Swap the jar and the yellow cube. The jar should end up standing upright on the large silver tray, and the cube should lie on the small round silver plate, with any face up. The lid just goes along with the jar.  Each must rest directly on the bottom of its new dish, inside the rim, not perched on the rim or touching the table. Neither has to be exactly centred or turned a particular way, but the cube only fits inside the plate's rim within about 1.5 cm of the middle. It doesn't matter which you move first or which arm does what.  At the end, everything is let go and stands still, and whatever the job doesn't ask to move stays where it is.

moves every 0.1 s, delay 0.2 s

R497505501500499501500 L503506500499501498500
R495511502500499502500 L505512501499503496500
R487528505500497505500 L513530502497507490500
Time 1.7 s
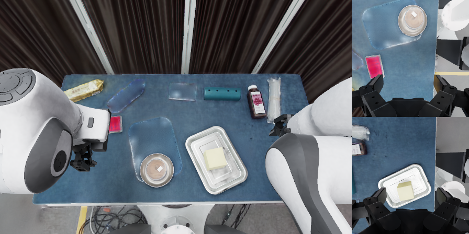C567 R570647286500600500496500400085e566562167 L446647290500600500498500400085e441562172

R480544507499495508500 L521548502495511484500
R471565509498492512500 L529569503493515477500
R466579511496491515500 L534583505491518474500
R464586513495490516500 L536591506489520472500
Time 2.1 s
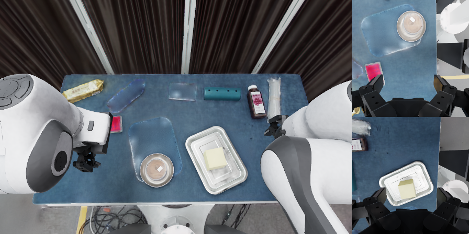C567 R567652287496600502499502400085e567561170 L449653290509600499491500400085e439561175

R464589514495490516500 L536593507489520473500
R467585514495490515500 L533590509489519475500
R470580513496491513500 L529587510490518477500
R476569512496492511500 L523574512492516482500
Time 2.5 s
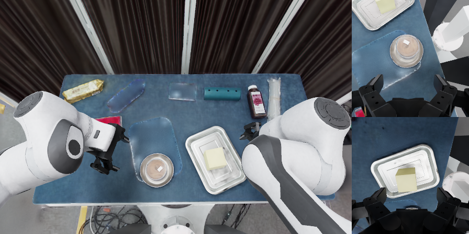C567 R556674291480598500509502400085e571557186 L460677289539591488471499404085e436556196

R481558511497494508500 L518564514493514485500
R487541511497495506500 L513547512494511489500
R491529511498497504500 L510532510495508492500
R495517509499498502500 L507518508497504495500
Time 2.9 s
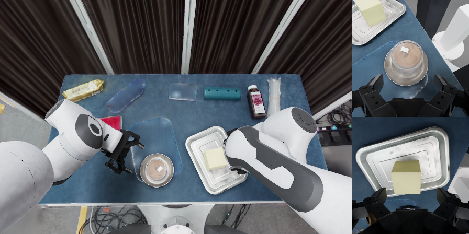C567 R548693292469595495516500401085e570555208 L468697290553581475456500410085e442557226

R498510507 L506508506499502496500
R499506504 L506503504500501497500
R499505503 L506501502
R499505502 L505502501
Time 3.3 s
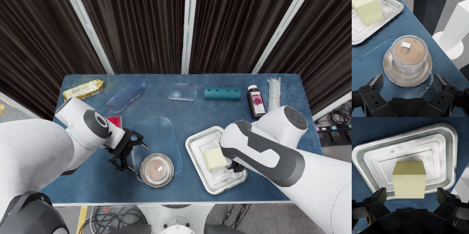C567 R547698294467594493518499402085e568556216 L468703292555578470452499412085e446561237

R500505502 L505502500
R500505502 L504502500
R500504502 L502503500
R500503501 L501503501
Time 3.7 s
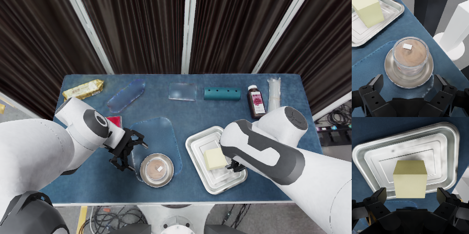C567 R546698295466594494518500402085e567556217 L469703292556577470452501412085e446561237

L500503501
L499503501
hold
hold
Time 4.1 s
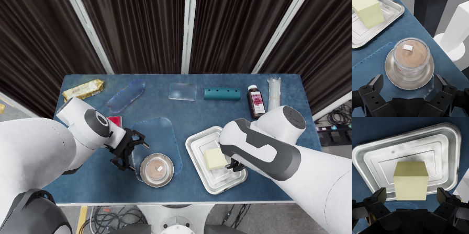C567 R546700295467594493519499402085e567556219 L470703292556577470452501413085e447561238

hold
hold
hold
hold
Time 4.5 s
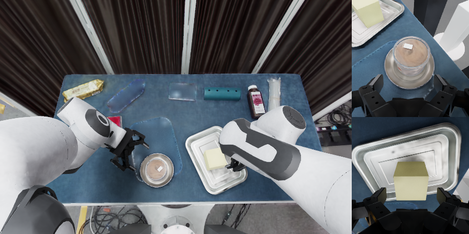C567 R546700295467594493519499402085e567556219 L470704293556577469452500413085e447562239

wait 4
R498502499 L502504498
R497506499 L504509496
R493515499 L508524491
R491525498 L511538487
R491532496 L515542483
R491536495 L518541481499501503500
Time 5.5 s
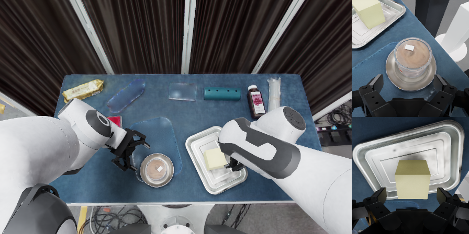C567 R545700296465594495518501402085e566556220 L472705292558576470452502412085e448562240

R492535495498498498500 L519530482499501503500
R491533497 L518518485
R492528500 L517510487
R492525502 L516505488
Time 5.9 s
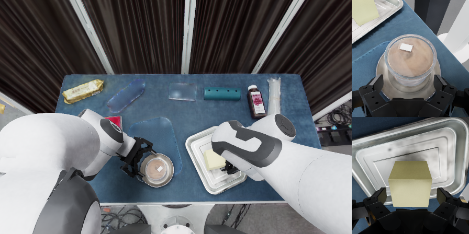C567 R543708294465594494518501402085e563558226 L477715287557576469452500412085e452566246

R493520503 L513504488
R494516503 L512503488
R496511503 L507502491
R497508503 L503501494
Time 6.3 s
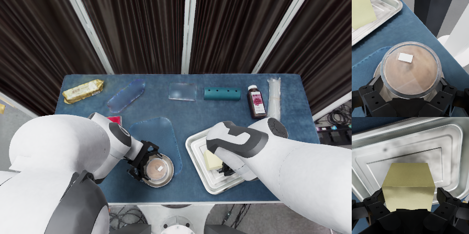C567 R541714293466594494519500402085e560560232 L483717285557576468452500413085e454566247

R497506503 L500500496
R497505502 L499500496
R497506502 L499500496
R498505501 L499500496
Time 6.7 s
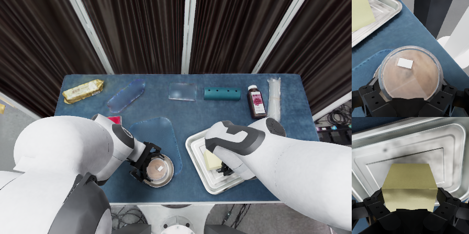C567 R541715294466594494519500402085e560561233 L484718284557576468451500413085e455567247

R499505501499500500460 L499499496501500501460
R500503501500500500460 L500497497501500500460
R501501501500500500460 L500496498501500500460
R501499501500500500460 L500497498500500500460
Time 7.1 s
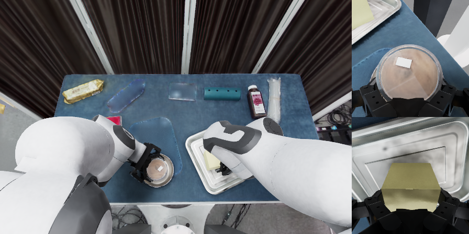C567 R540716294466594493519500402075e559562235 L484718284556577469451500413080e455566247

R501499500500500500460 L500497499500500499460
R501499500500500500460 L499497500500500499460
R501499500500500500460 L499497501
L500497502
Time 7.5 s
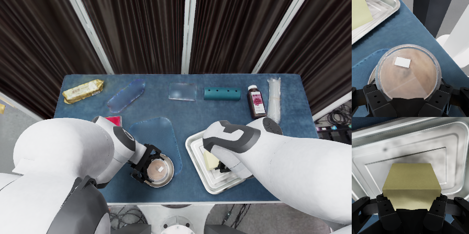C567 R540716294466594493519500402058e559562235 L484718283556577469451500413077e455566246

L501497501
L501497501
L501498500
R500493499 L500494500
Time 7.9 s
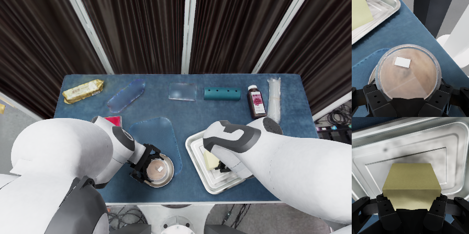C567 R540716294466594493519500402058e559562235 L484718283556577469452500412077e455566246

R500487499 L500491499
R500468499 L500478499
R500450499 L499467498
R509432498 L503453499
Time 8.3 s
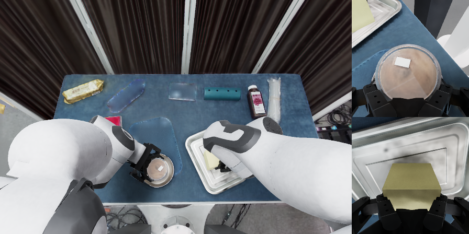C567 R540716294467594493520500402058e559561234 L484717284556577470451502413077e454565244

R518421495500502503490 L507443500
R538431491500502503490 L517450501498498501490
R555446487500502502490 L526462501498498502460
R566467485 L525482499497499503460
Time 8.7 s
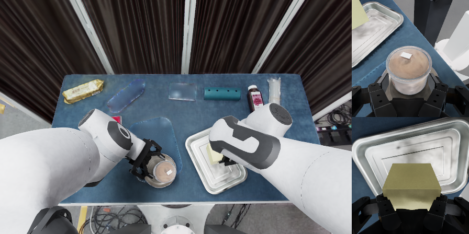C567 R543701298468594492521499402058e565557223 L486705285557576470450503413061e450560235

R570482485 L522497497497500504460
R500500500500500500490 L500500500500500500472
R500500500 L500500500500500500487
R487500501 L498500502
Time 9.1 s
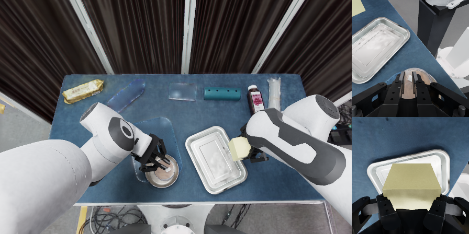C567 R563690298467594495518501402058e571555212 L493695285558576471451505413008e448557227

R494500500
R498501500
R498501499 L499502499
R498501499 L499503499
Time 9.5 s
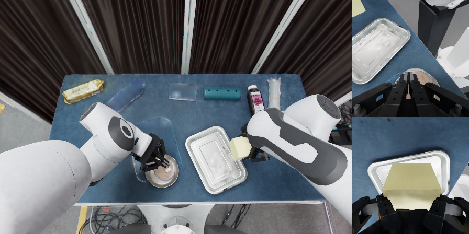C567 R562690299467594495520502402058e571555212 L493695286559576471451505413002e447557226

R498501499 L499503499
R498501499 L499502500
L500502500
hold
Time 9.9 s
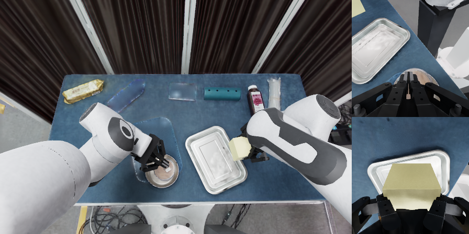C567 R561690299467594494519501402058e571555212 L493695285559576471451505413002e447557226

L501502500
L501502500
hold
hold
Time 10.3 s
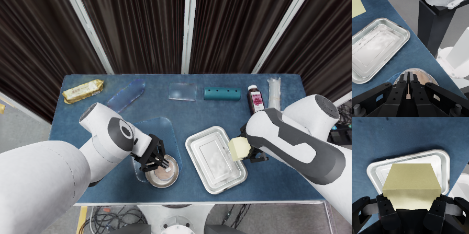C567 R561690299467594494519501402058e571555212 L493695285559576471451505413002e447557226

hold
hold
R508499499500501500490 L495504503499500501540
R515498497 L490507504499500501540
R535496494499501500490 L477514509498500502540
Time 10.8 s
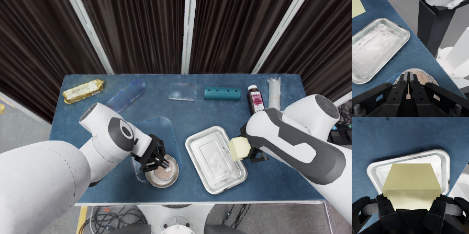C567 R561690299467594494519501402058e571555212 L493695285559576471451505413002e447557226

R553494490498501500490 L466521513498500503540
R561492490 L460524516497501503540
R561492492 L459525519497501503540
R546493495 L468521516497502502535
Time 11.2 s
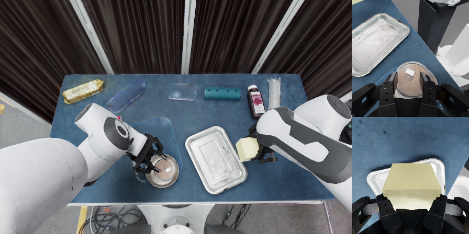C567 R571690298467594494516499401058e573555212 L488697287558576472453504412044e447558229

R531496497 L477517513498503502523
R515499499500497501490 L487511509498503501512
R506501499499497500490 L493507506499503501500
R502502498499497500490 L495504504499503500500
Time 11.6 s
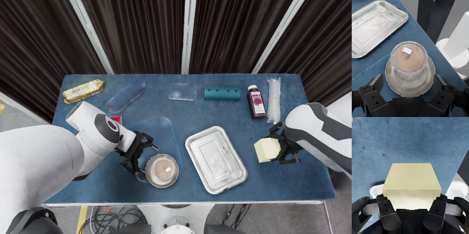C567 R585688297466594495514500401058e575555211 L478703290557577471454501411085e448560235

R501501497499497500490 L496502504500503500500
R501500497500497500490 L496502503500503500500
R501500498500497500490 L496502503
R501499498 L496502503
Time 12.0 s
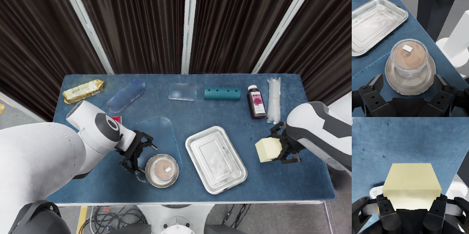C567 R586688297467594494515499401058e575555212 L478703290557577471454500411085e448561237

L497503503
L499502502
hold
L502501499
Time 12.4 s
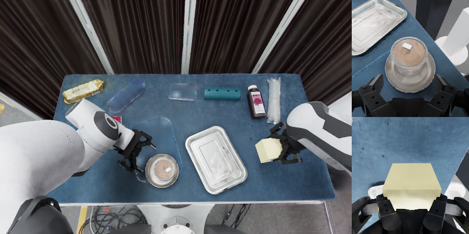C567 R586688296467594493517499401058e575555212 L477704291556577470452500412085e448561237

L502500499
hold
hold
hold
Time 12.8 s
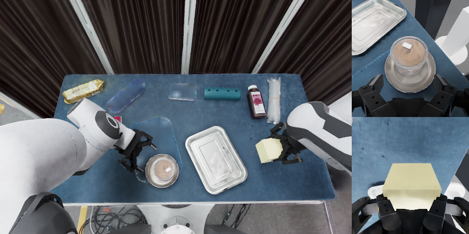C567 R586688296467594493517499402058e575555212 L477704291556577469451500413085e448562239

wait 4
L502504498
L504510497
L509524494
L513537491
L518541488
L521539485
L521528486
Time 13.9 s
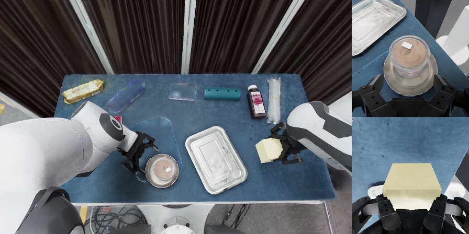C567 R586688296467594493517499402058e575555212 L479709290556577469451500413085e450563241

L521517489
L520508490
L520504491
L517503491
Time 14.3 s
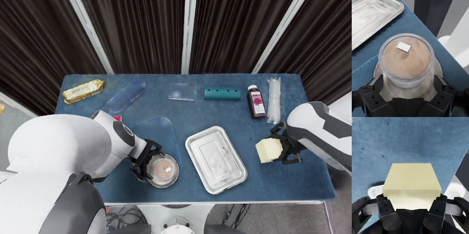C567 R586688296467594493517499402058e575555212 L485717286556576467450499413085e454566247

L515503491
L509502493
L505501496
L503501498
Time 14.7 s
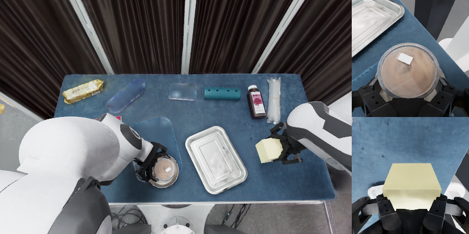C567 R586688296467594493517499402058e575555212 L490717283556576467450499413085e456566246

L502500499
L502500499
L502500499
L502500498501499501460
L501499498501499500460
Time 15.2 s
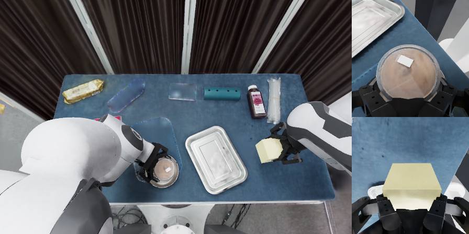C567 R586688296467594493517499402058e575555212 L491718283556576468451499413085e456566246

L500498499501499500460
L499498499500500500460
L499498499500500500460
L499498499500500500460
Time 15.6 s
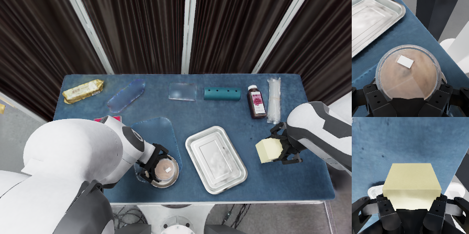C567 R586688296467594493517499402058e575555212 L492718283556577469452500412077e456566246

L499498499
L499498499
L499498499
hold
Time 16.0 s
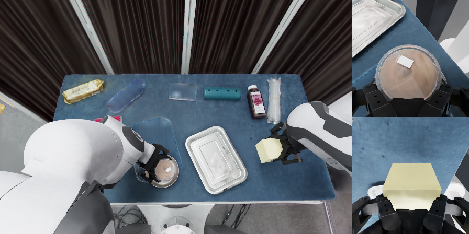C567 R586688296467594493517499402058e575555212 L491718283556577469452500412077e457566246

L496499501
L493499502
L488499504
L483499504
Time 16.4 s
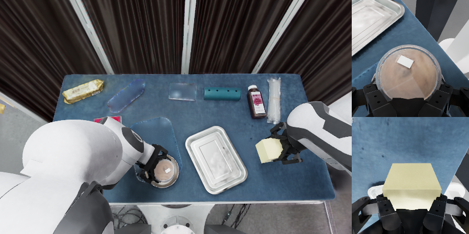C567 R586688296467594493517499402058e575555212 L491718282556577469452499412077e456566246

L481495504
L481490503
L485475502
L492461501
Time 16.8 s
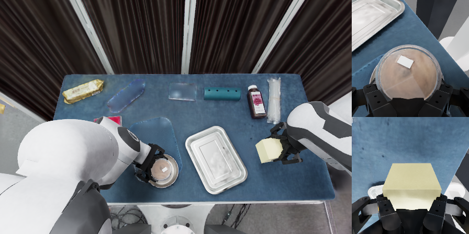C567 R586688296467594493517499402058e575555212 L487718283556577470453500412077e455566245

L501447501
L507439501
L517447502
L524459502
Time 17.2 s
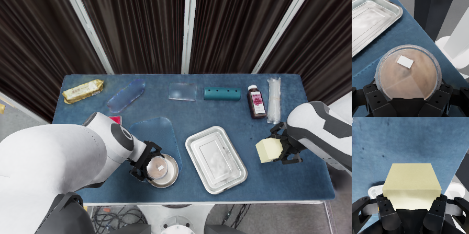C567 R586688296467594493517499402058e575555212 L485710284556577470451501413077e452562239

L523476501
L520489499497501502490
L512497499496501503490
L506500501496500503490
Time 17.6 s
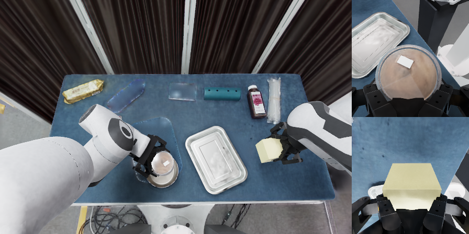C567 R586688296467594493517499402058e575555212 L492698286558577472452504412077e448558229

L502500503497499502490
L501500504497499502490
L501500504497499502490
L501500504497499502490
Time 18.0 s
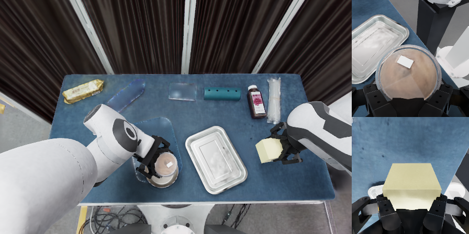C567 R586688296467594493517499401058e575555212 L494698285557577470451503413077e449558228

L501500504498499502490
L500500504
L499500504
L498501503
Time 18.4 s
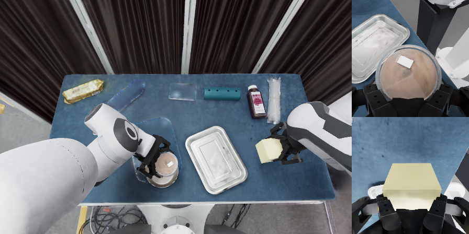C567 R586688296467594493517499401058e575555212 L494697285557577470452501412077e449558228

L498502501
L499502500
L500502499
L501502499
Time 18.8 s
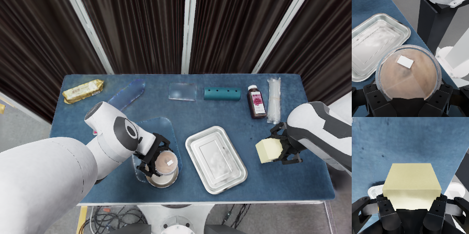C567 R586688296467594493517499401058e575555212 L494697286556577470452501412077e449558228

L501502500
hold
hold
hold
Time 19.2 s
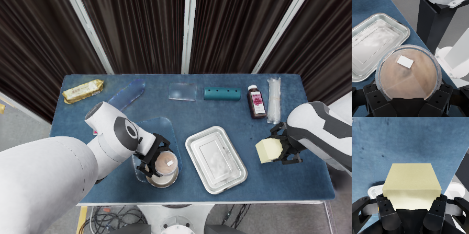C567 R586688296467594493517499401058e575555212 L494698285556577469452500412077e449558229

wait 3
L506500501
L511500502
L528500505
L544500509
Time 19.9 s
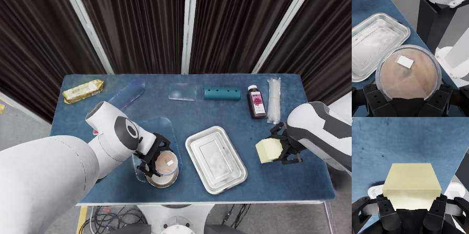C567 R586688296467594493517499401058e575555212 L494698286556577469452500412077e450558230

L564501513
L578503517
L585505520
L587507522
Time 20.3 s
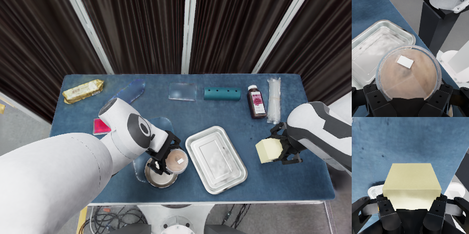C567 R586688296467594493517499401058e575555212 L506696287556577468450500413077e453559231

L582515522
L575522522500497500490
L555535519500497500490
L538545516500496500490
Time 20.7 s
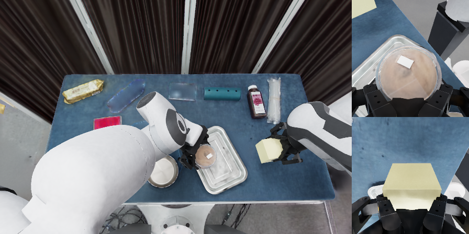C567 R586688296467594493517499401058e575555212 L531697292555577467449500414077e462564238

L520546513500496500490
L510542510501496500490
L505533509502497499490
L504526508503498498490
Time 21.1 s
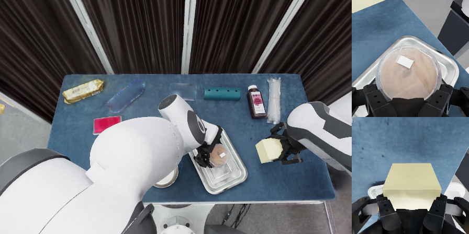C567 R586688296467594493517499401058e575555212 L542709294554577466450497413077e471572248

L504517507504498498490
L504512507504498498490
L503506506504498498490
L502504506503498499490
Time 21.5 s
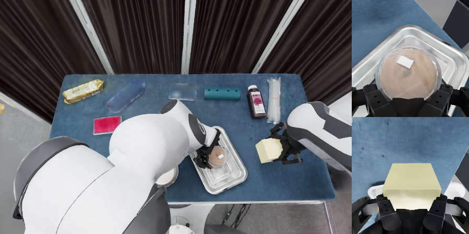C567 R586688296467594493517499401058e575555212 L543717295555577466451497413077e474577253

L501504505503499499490
L501504505503499499490
L501504505503499499490
L501504505503499499490
L501504505503498499490
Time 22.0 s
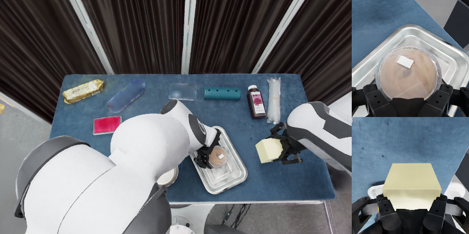C567 R586688296467594493517499401058e575555212 L543718295555577466451497413077e474577253

L501504504
L499504502
L498503501
L498503501
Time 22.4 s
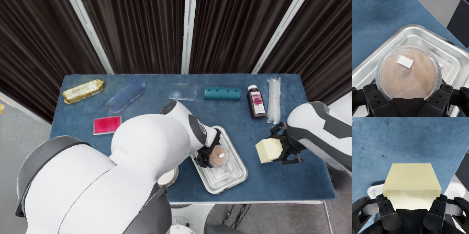C567 R586688296467594493517499401058e575555212 L544718296556577469452500412077e474577253

L498503500
L498503500
L498503500
L498503500
L498503500
L498503500
L498503500
L498503500500500501514
L498503500500500501508
L498503500500500501508
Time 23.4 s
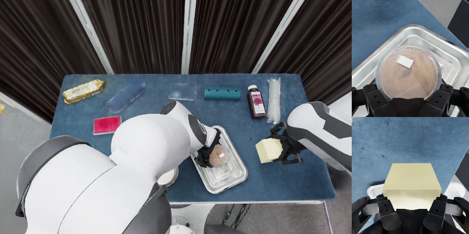C567 R586688296467594493517499401058e575555212 L544718296557576469452500412077e474577253

L498503499
L501500497
L501499497
L502499497
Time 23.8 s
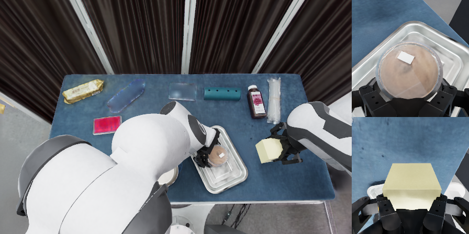C567 R586688296467594493517499401058e575555212 L543719297556577470453501412085e474578253

L502499497
L502499497
L502499497
L501499497
L495498501
L489498505
L478495512
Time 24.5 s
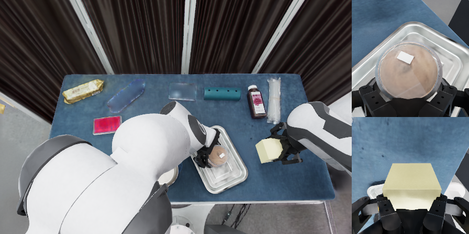C567 R586688296467594493517499401058e575555212 L543719297556577470452500412085e474578254

L468492518
R493501500 L459474523
R485501499 L455455526
R465501496 L446440521
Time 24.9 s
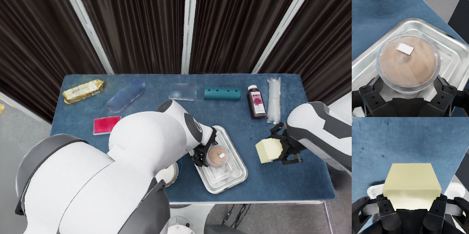C567 R586688296467594493517499401058e575555212 L539719299556577469453499412085e473577254

R446501495 L439431514
R425500492 L424441497
R411500491 L412456480
R404499490 L404471468
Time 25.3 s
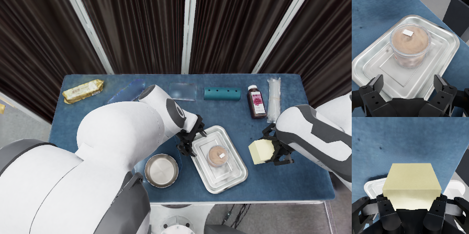C567 R577689295468594491518497402058e574555210 L525709307557576468451500413085e465573252

R404500489502501502490 L401479462
R406500489502502502490 L402482461
R408501489 L404481463
R408501490 L406480464
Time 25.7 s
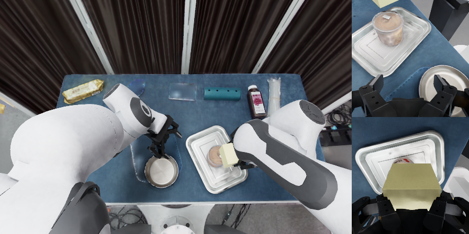C567 R548689292468594492519498402058e571555206 L498703302556577468452498412085e454565245

R408502490 L408480465
R408504491 L413480466
R407506493 L419481467
R413519497 L432482471
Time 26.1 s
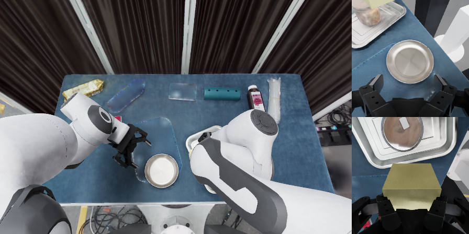C567 R520688287467594494518500402058e567555205 L468702293555577468452497412085e445562239

R417532501497501501490 L444484475
R438547504497501501490 L463486480
R456558507496501501490 L476487484
R474554509496502501490 L490488487
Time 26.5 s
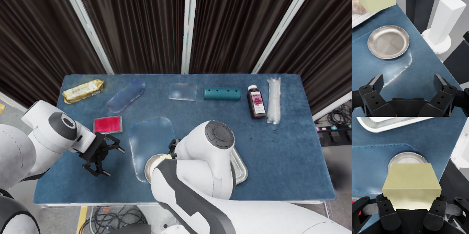C567 R496689283467594496519502402058e560555210 L446700287556577468453498412085e438560235

R485545509497501501490 L497488490
R489529509 L500488491
R489517507 L500488491
R489509506 L500488491
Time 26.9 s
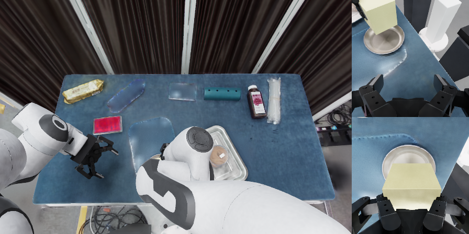C567 R490702283468595494517500401058e551558222 L442700285556577468453498412085e437560235

R489506505 L500488491
R490506504 L500489493
R491507503 L500490495
R493507503 L500493498
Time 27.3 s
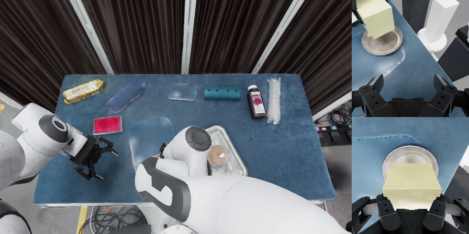C567 R489703284468595494517500401058e550560224 L442699284556576468452498412085e437559233

R496508503 L500496500
R498506504
R499503503 L499502502
L498503502
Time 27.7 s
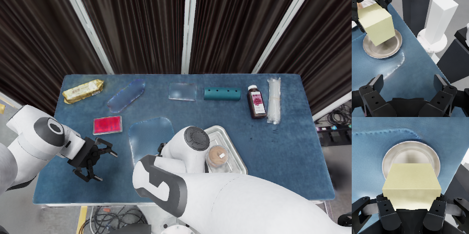C567 R487704284466594494517499401058e549560226 L442697283556577469452500412085e436558229

R500498500 L498503502
R500497498 L498503502
R501497498 L498503502
R501497498 L498503502
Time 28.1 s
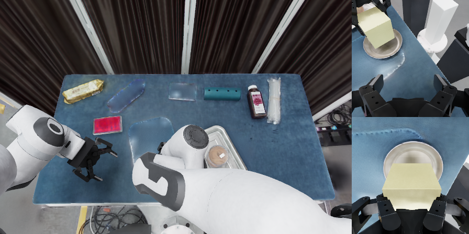C567 R487706285466594493517499401058e548561228 L442696283556577470452501412085e436558229

R502497498 L498503502
R502497498 L499503502
R502497498 L499503502
R502497498 L499503502
R501504498 L499503502
R501511497 L499502502
R501520497 L500502501
R501528496
R501531497
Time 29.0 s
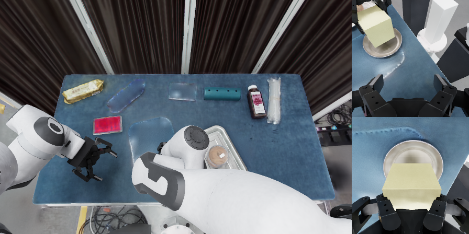C567 R486706285465594494517500401058e547561228 L442697283556577469452500412085e436558230

R501532499
R499526502
R497521504
R494515506
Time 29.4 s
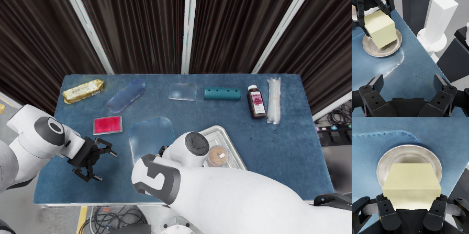C567 R487712283466594494517500401058e545563231 L442697283556577469452499412085e436558230

R493511506
R490509505
R487508505
R485508505
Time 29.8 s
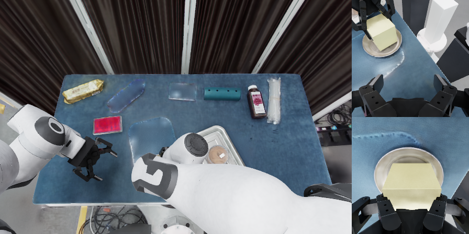C567 R487714283466594494517500401058e544564233 L442697283556577469452499412085e437558230

R483509504
R484510504
R485510503
R488511503
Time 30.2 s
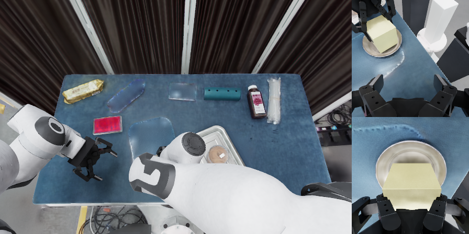C567 R485713283465594494518500402058e543565234 L442697283556577469452499412085e437558230

R491510503
R494510503
R494510503
R495510503
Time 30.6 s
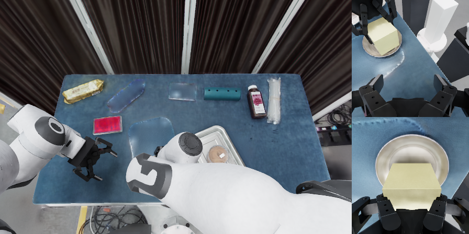C567 R483714284465593494518500402058e542565234 L442697283556577469452499412085e437558230

R495509503
R495509502
R497507502
R499506500
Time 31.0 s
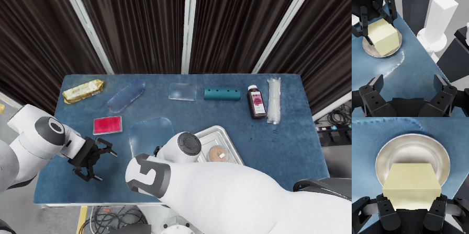C567 R482714284465594494517500401058e542566235 L442697283556577469452499412085e437558230

R501506499
R502506499
R502506499
R502505499
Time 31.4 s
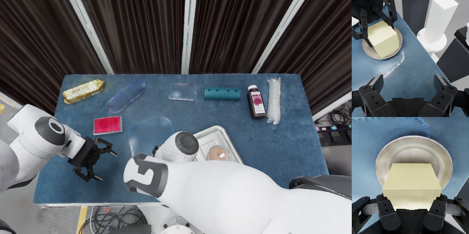C567 R481715285465594494517500401058e541566236 L442697283556577469452499412085e437558230

R502505499
R503505498
R503505498
R503505498
R503505498
R505503498
R506501499
R510501499
R513502499
R514503499
R515504498
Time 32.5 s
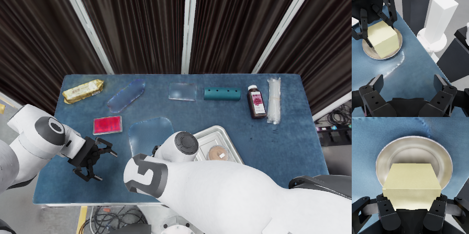C567 R481715285466594494517500401058e541566236 L442697283556577469452499412085e437558230

R514503498
R512503498
R512502498
R512502498
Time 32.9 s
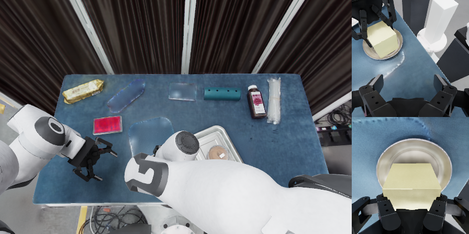C567 R481715285466594494516500401058e541567236 L442697283556577469452500412085e437558230

R512502498
R512502498
R510501498
R506499498
R503498497
R501497497
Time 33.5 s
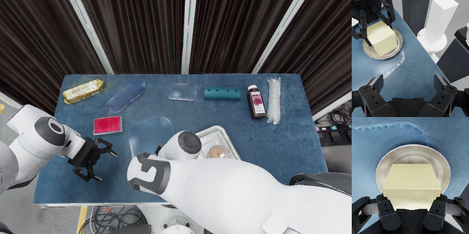C567 R484716285467594494517499401058e541567237 L442697283556577469452500412085e437558230

R500497497
R500497497
R500497497
R500497497
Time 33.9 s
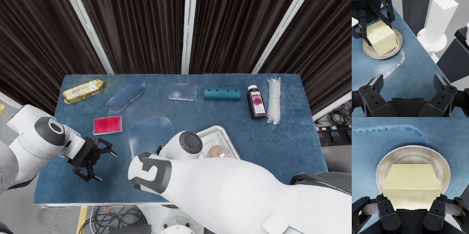C567 R484717285467594494517499401058e542567237 L442697283556577469452500412085e437558230

R500497497
R500497497
R500497497
R499497498
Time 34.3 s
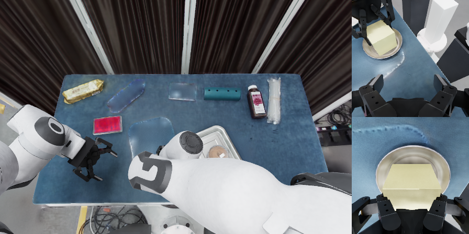C567 R485717285467594494517499401058e542567236 L442697283556577469452500412085e437558230

R498497500
R498497501
R498498501
R498498502
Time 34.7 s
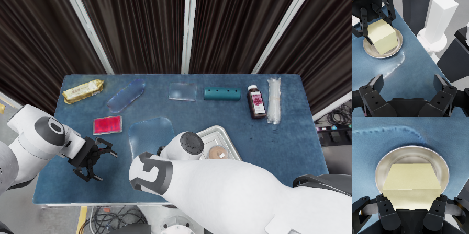C567 R485716284467594493517499401058e542566236 L442697283556577469452500412085e437558230

R498498502500500500527
R498498502500500500527
R498498502500500500527
R498499502500500500520
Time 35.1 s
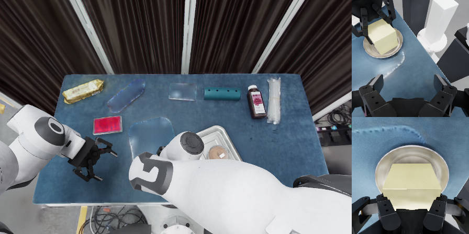C567 R485716284466594493517499402061e542566236 L442697283556577469452500412085e437558230

R499500502500500500507
hold
hold
hold
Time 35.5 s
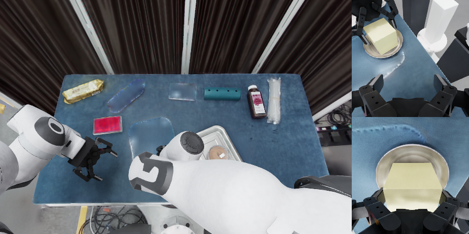C567 R485716284466594493517499402085e542566236 L442697283556577469452500412085e437558230

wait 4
R501495502
R503490502
R510474503
R515459503
R521442500
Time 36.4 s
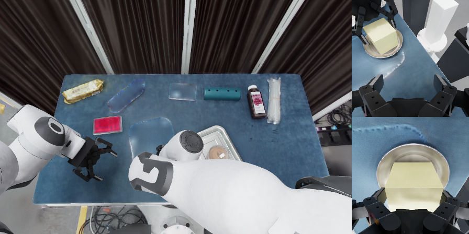C567 R485715285466594493518498402085e543565234 L442697283556577469452500412085e437558230

R526431494
R527427485
R526428478
R522439474
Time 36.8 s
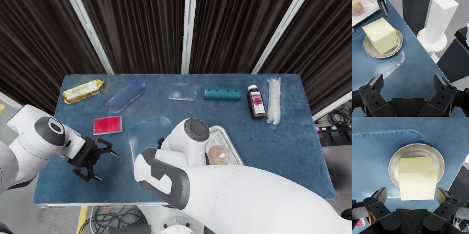C567 R488700287466594492518498402085e551560224 L442697283556577469452500412085e437558230

R518450474
R515467479
R512479484
R510491490
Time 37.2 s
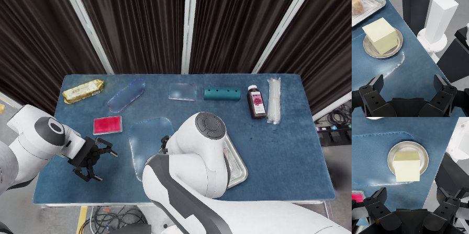C567 R492680282466594492518498402085e562555206 L442697283556577469452500412085e437558230

R507499494
R506502496
R505503497
R505503498
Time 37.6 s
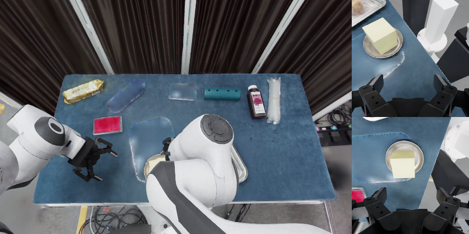C567 R493676280466594493517499402085e566555199 L442697283556577469452500412085e437558230

R505502498
R504502498
R502501498
hold
hold
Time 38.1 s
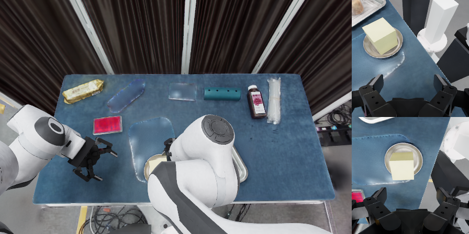C567 R494677279466594492517498401085e566555199 L442697283556577469452500412085e437558230

hold
hold
hold
hold
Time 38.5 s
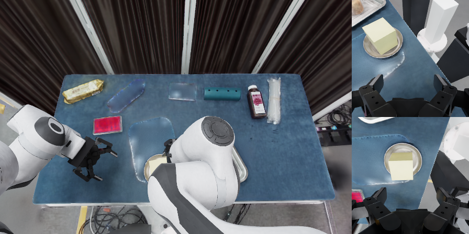C567 R494677279466594492517498402085e566555199 L442697283556577469452500412085e437558230

hold
hold
hold
hold
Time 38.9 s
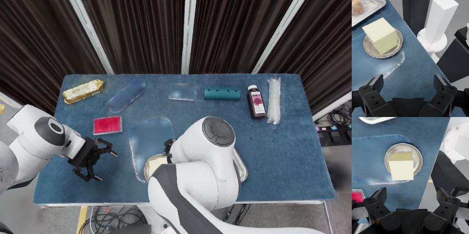C567 R495677279466594493517499402085e566555198 L442697283556577469452500412085e437558230

hold
hold
hold
hold
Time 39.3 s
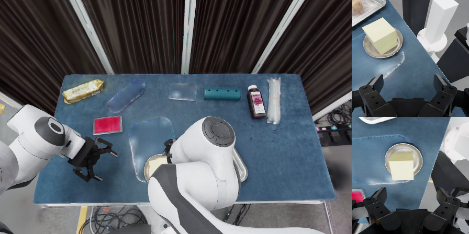C567 R495677279466594493517499402085e566555198 L442697283556577469452500412085e437558230

hold
hold
hold
hold
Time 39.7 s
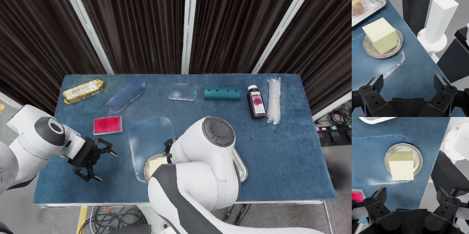C567 R495677279466594493517499402085e566555198 L442697283556577469452500412085e437558230

done
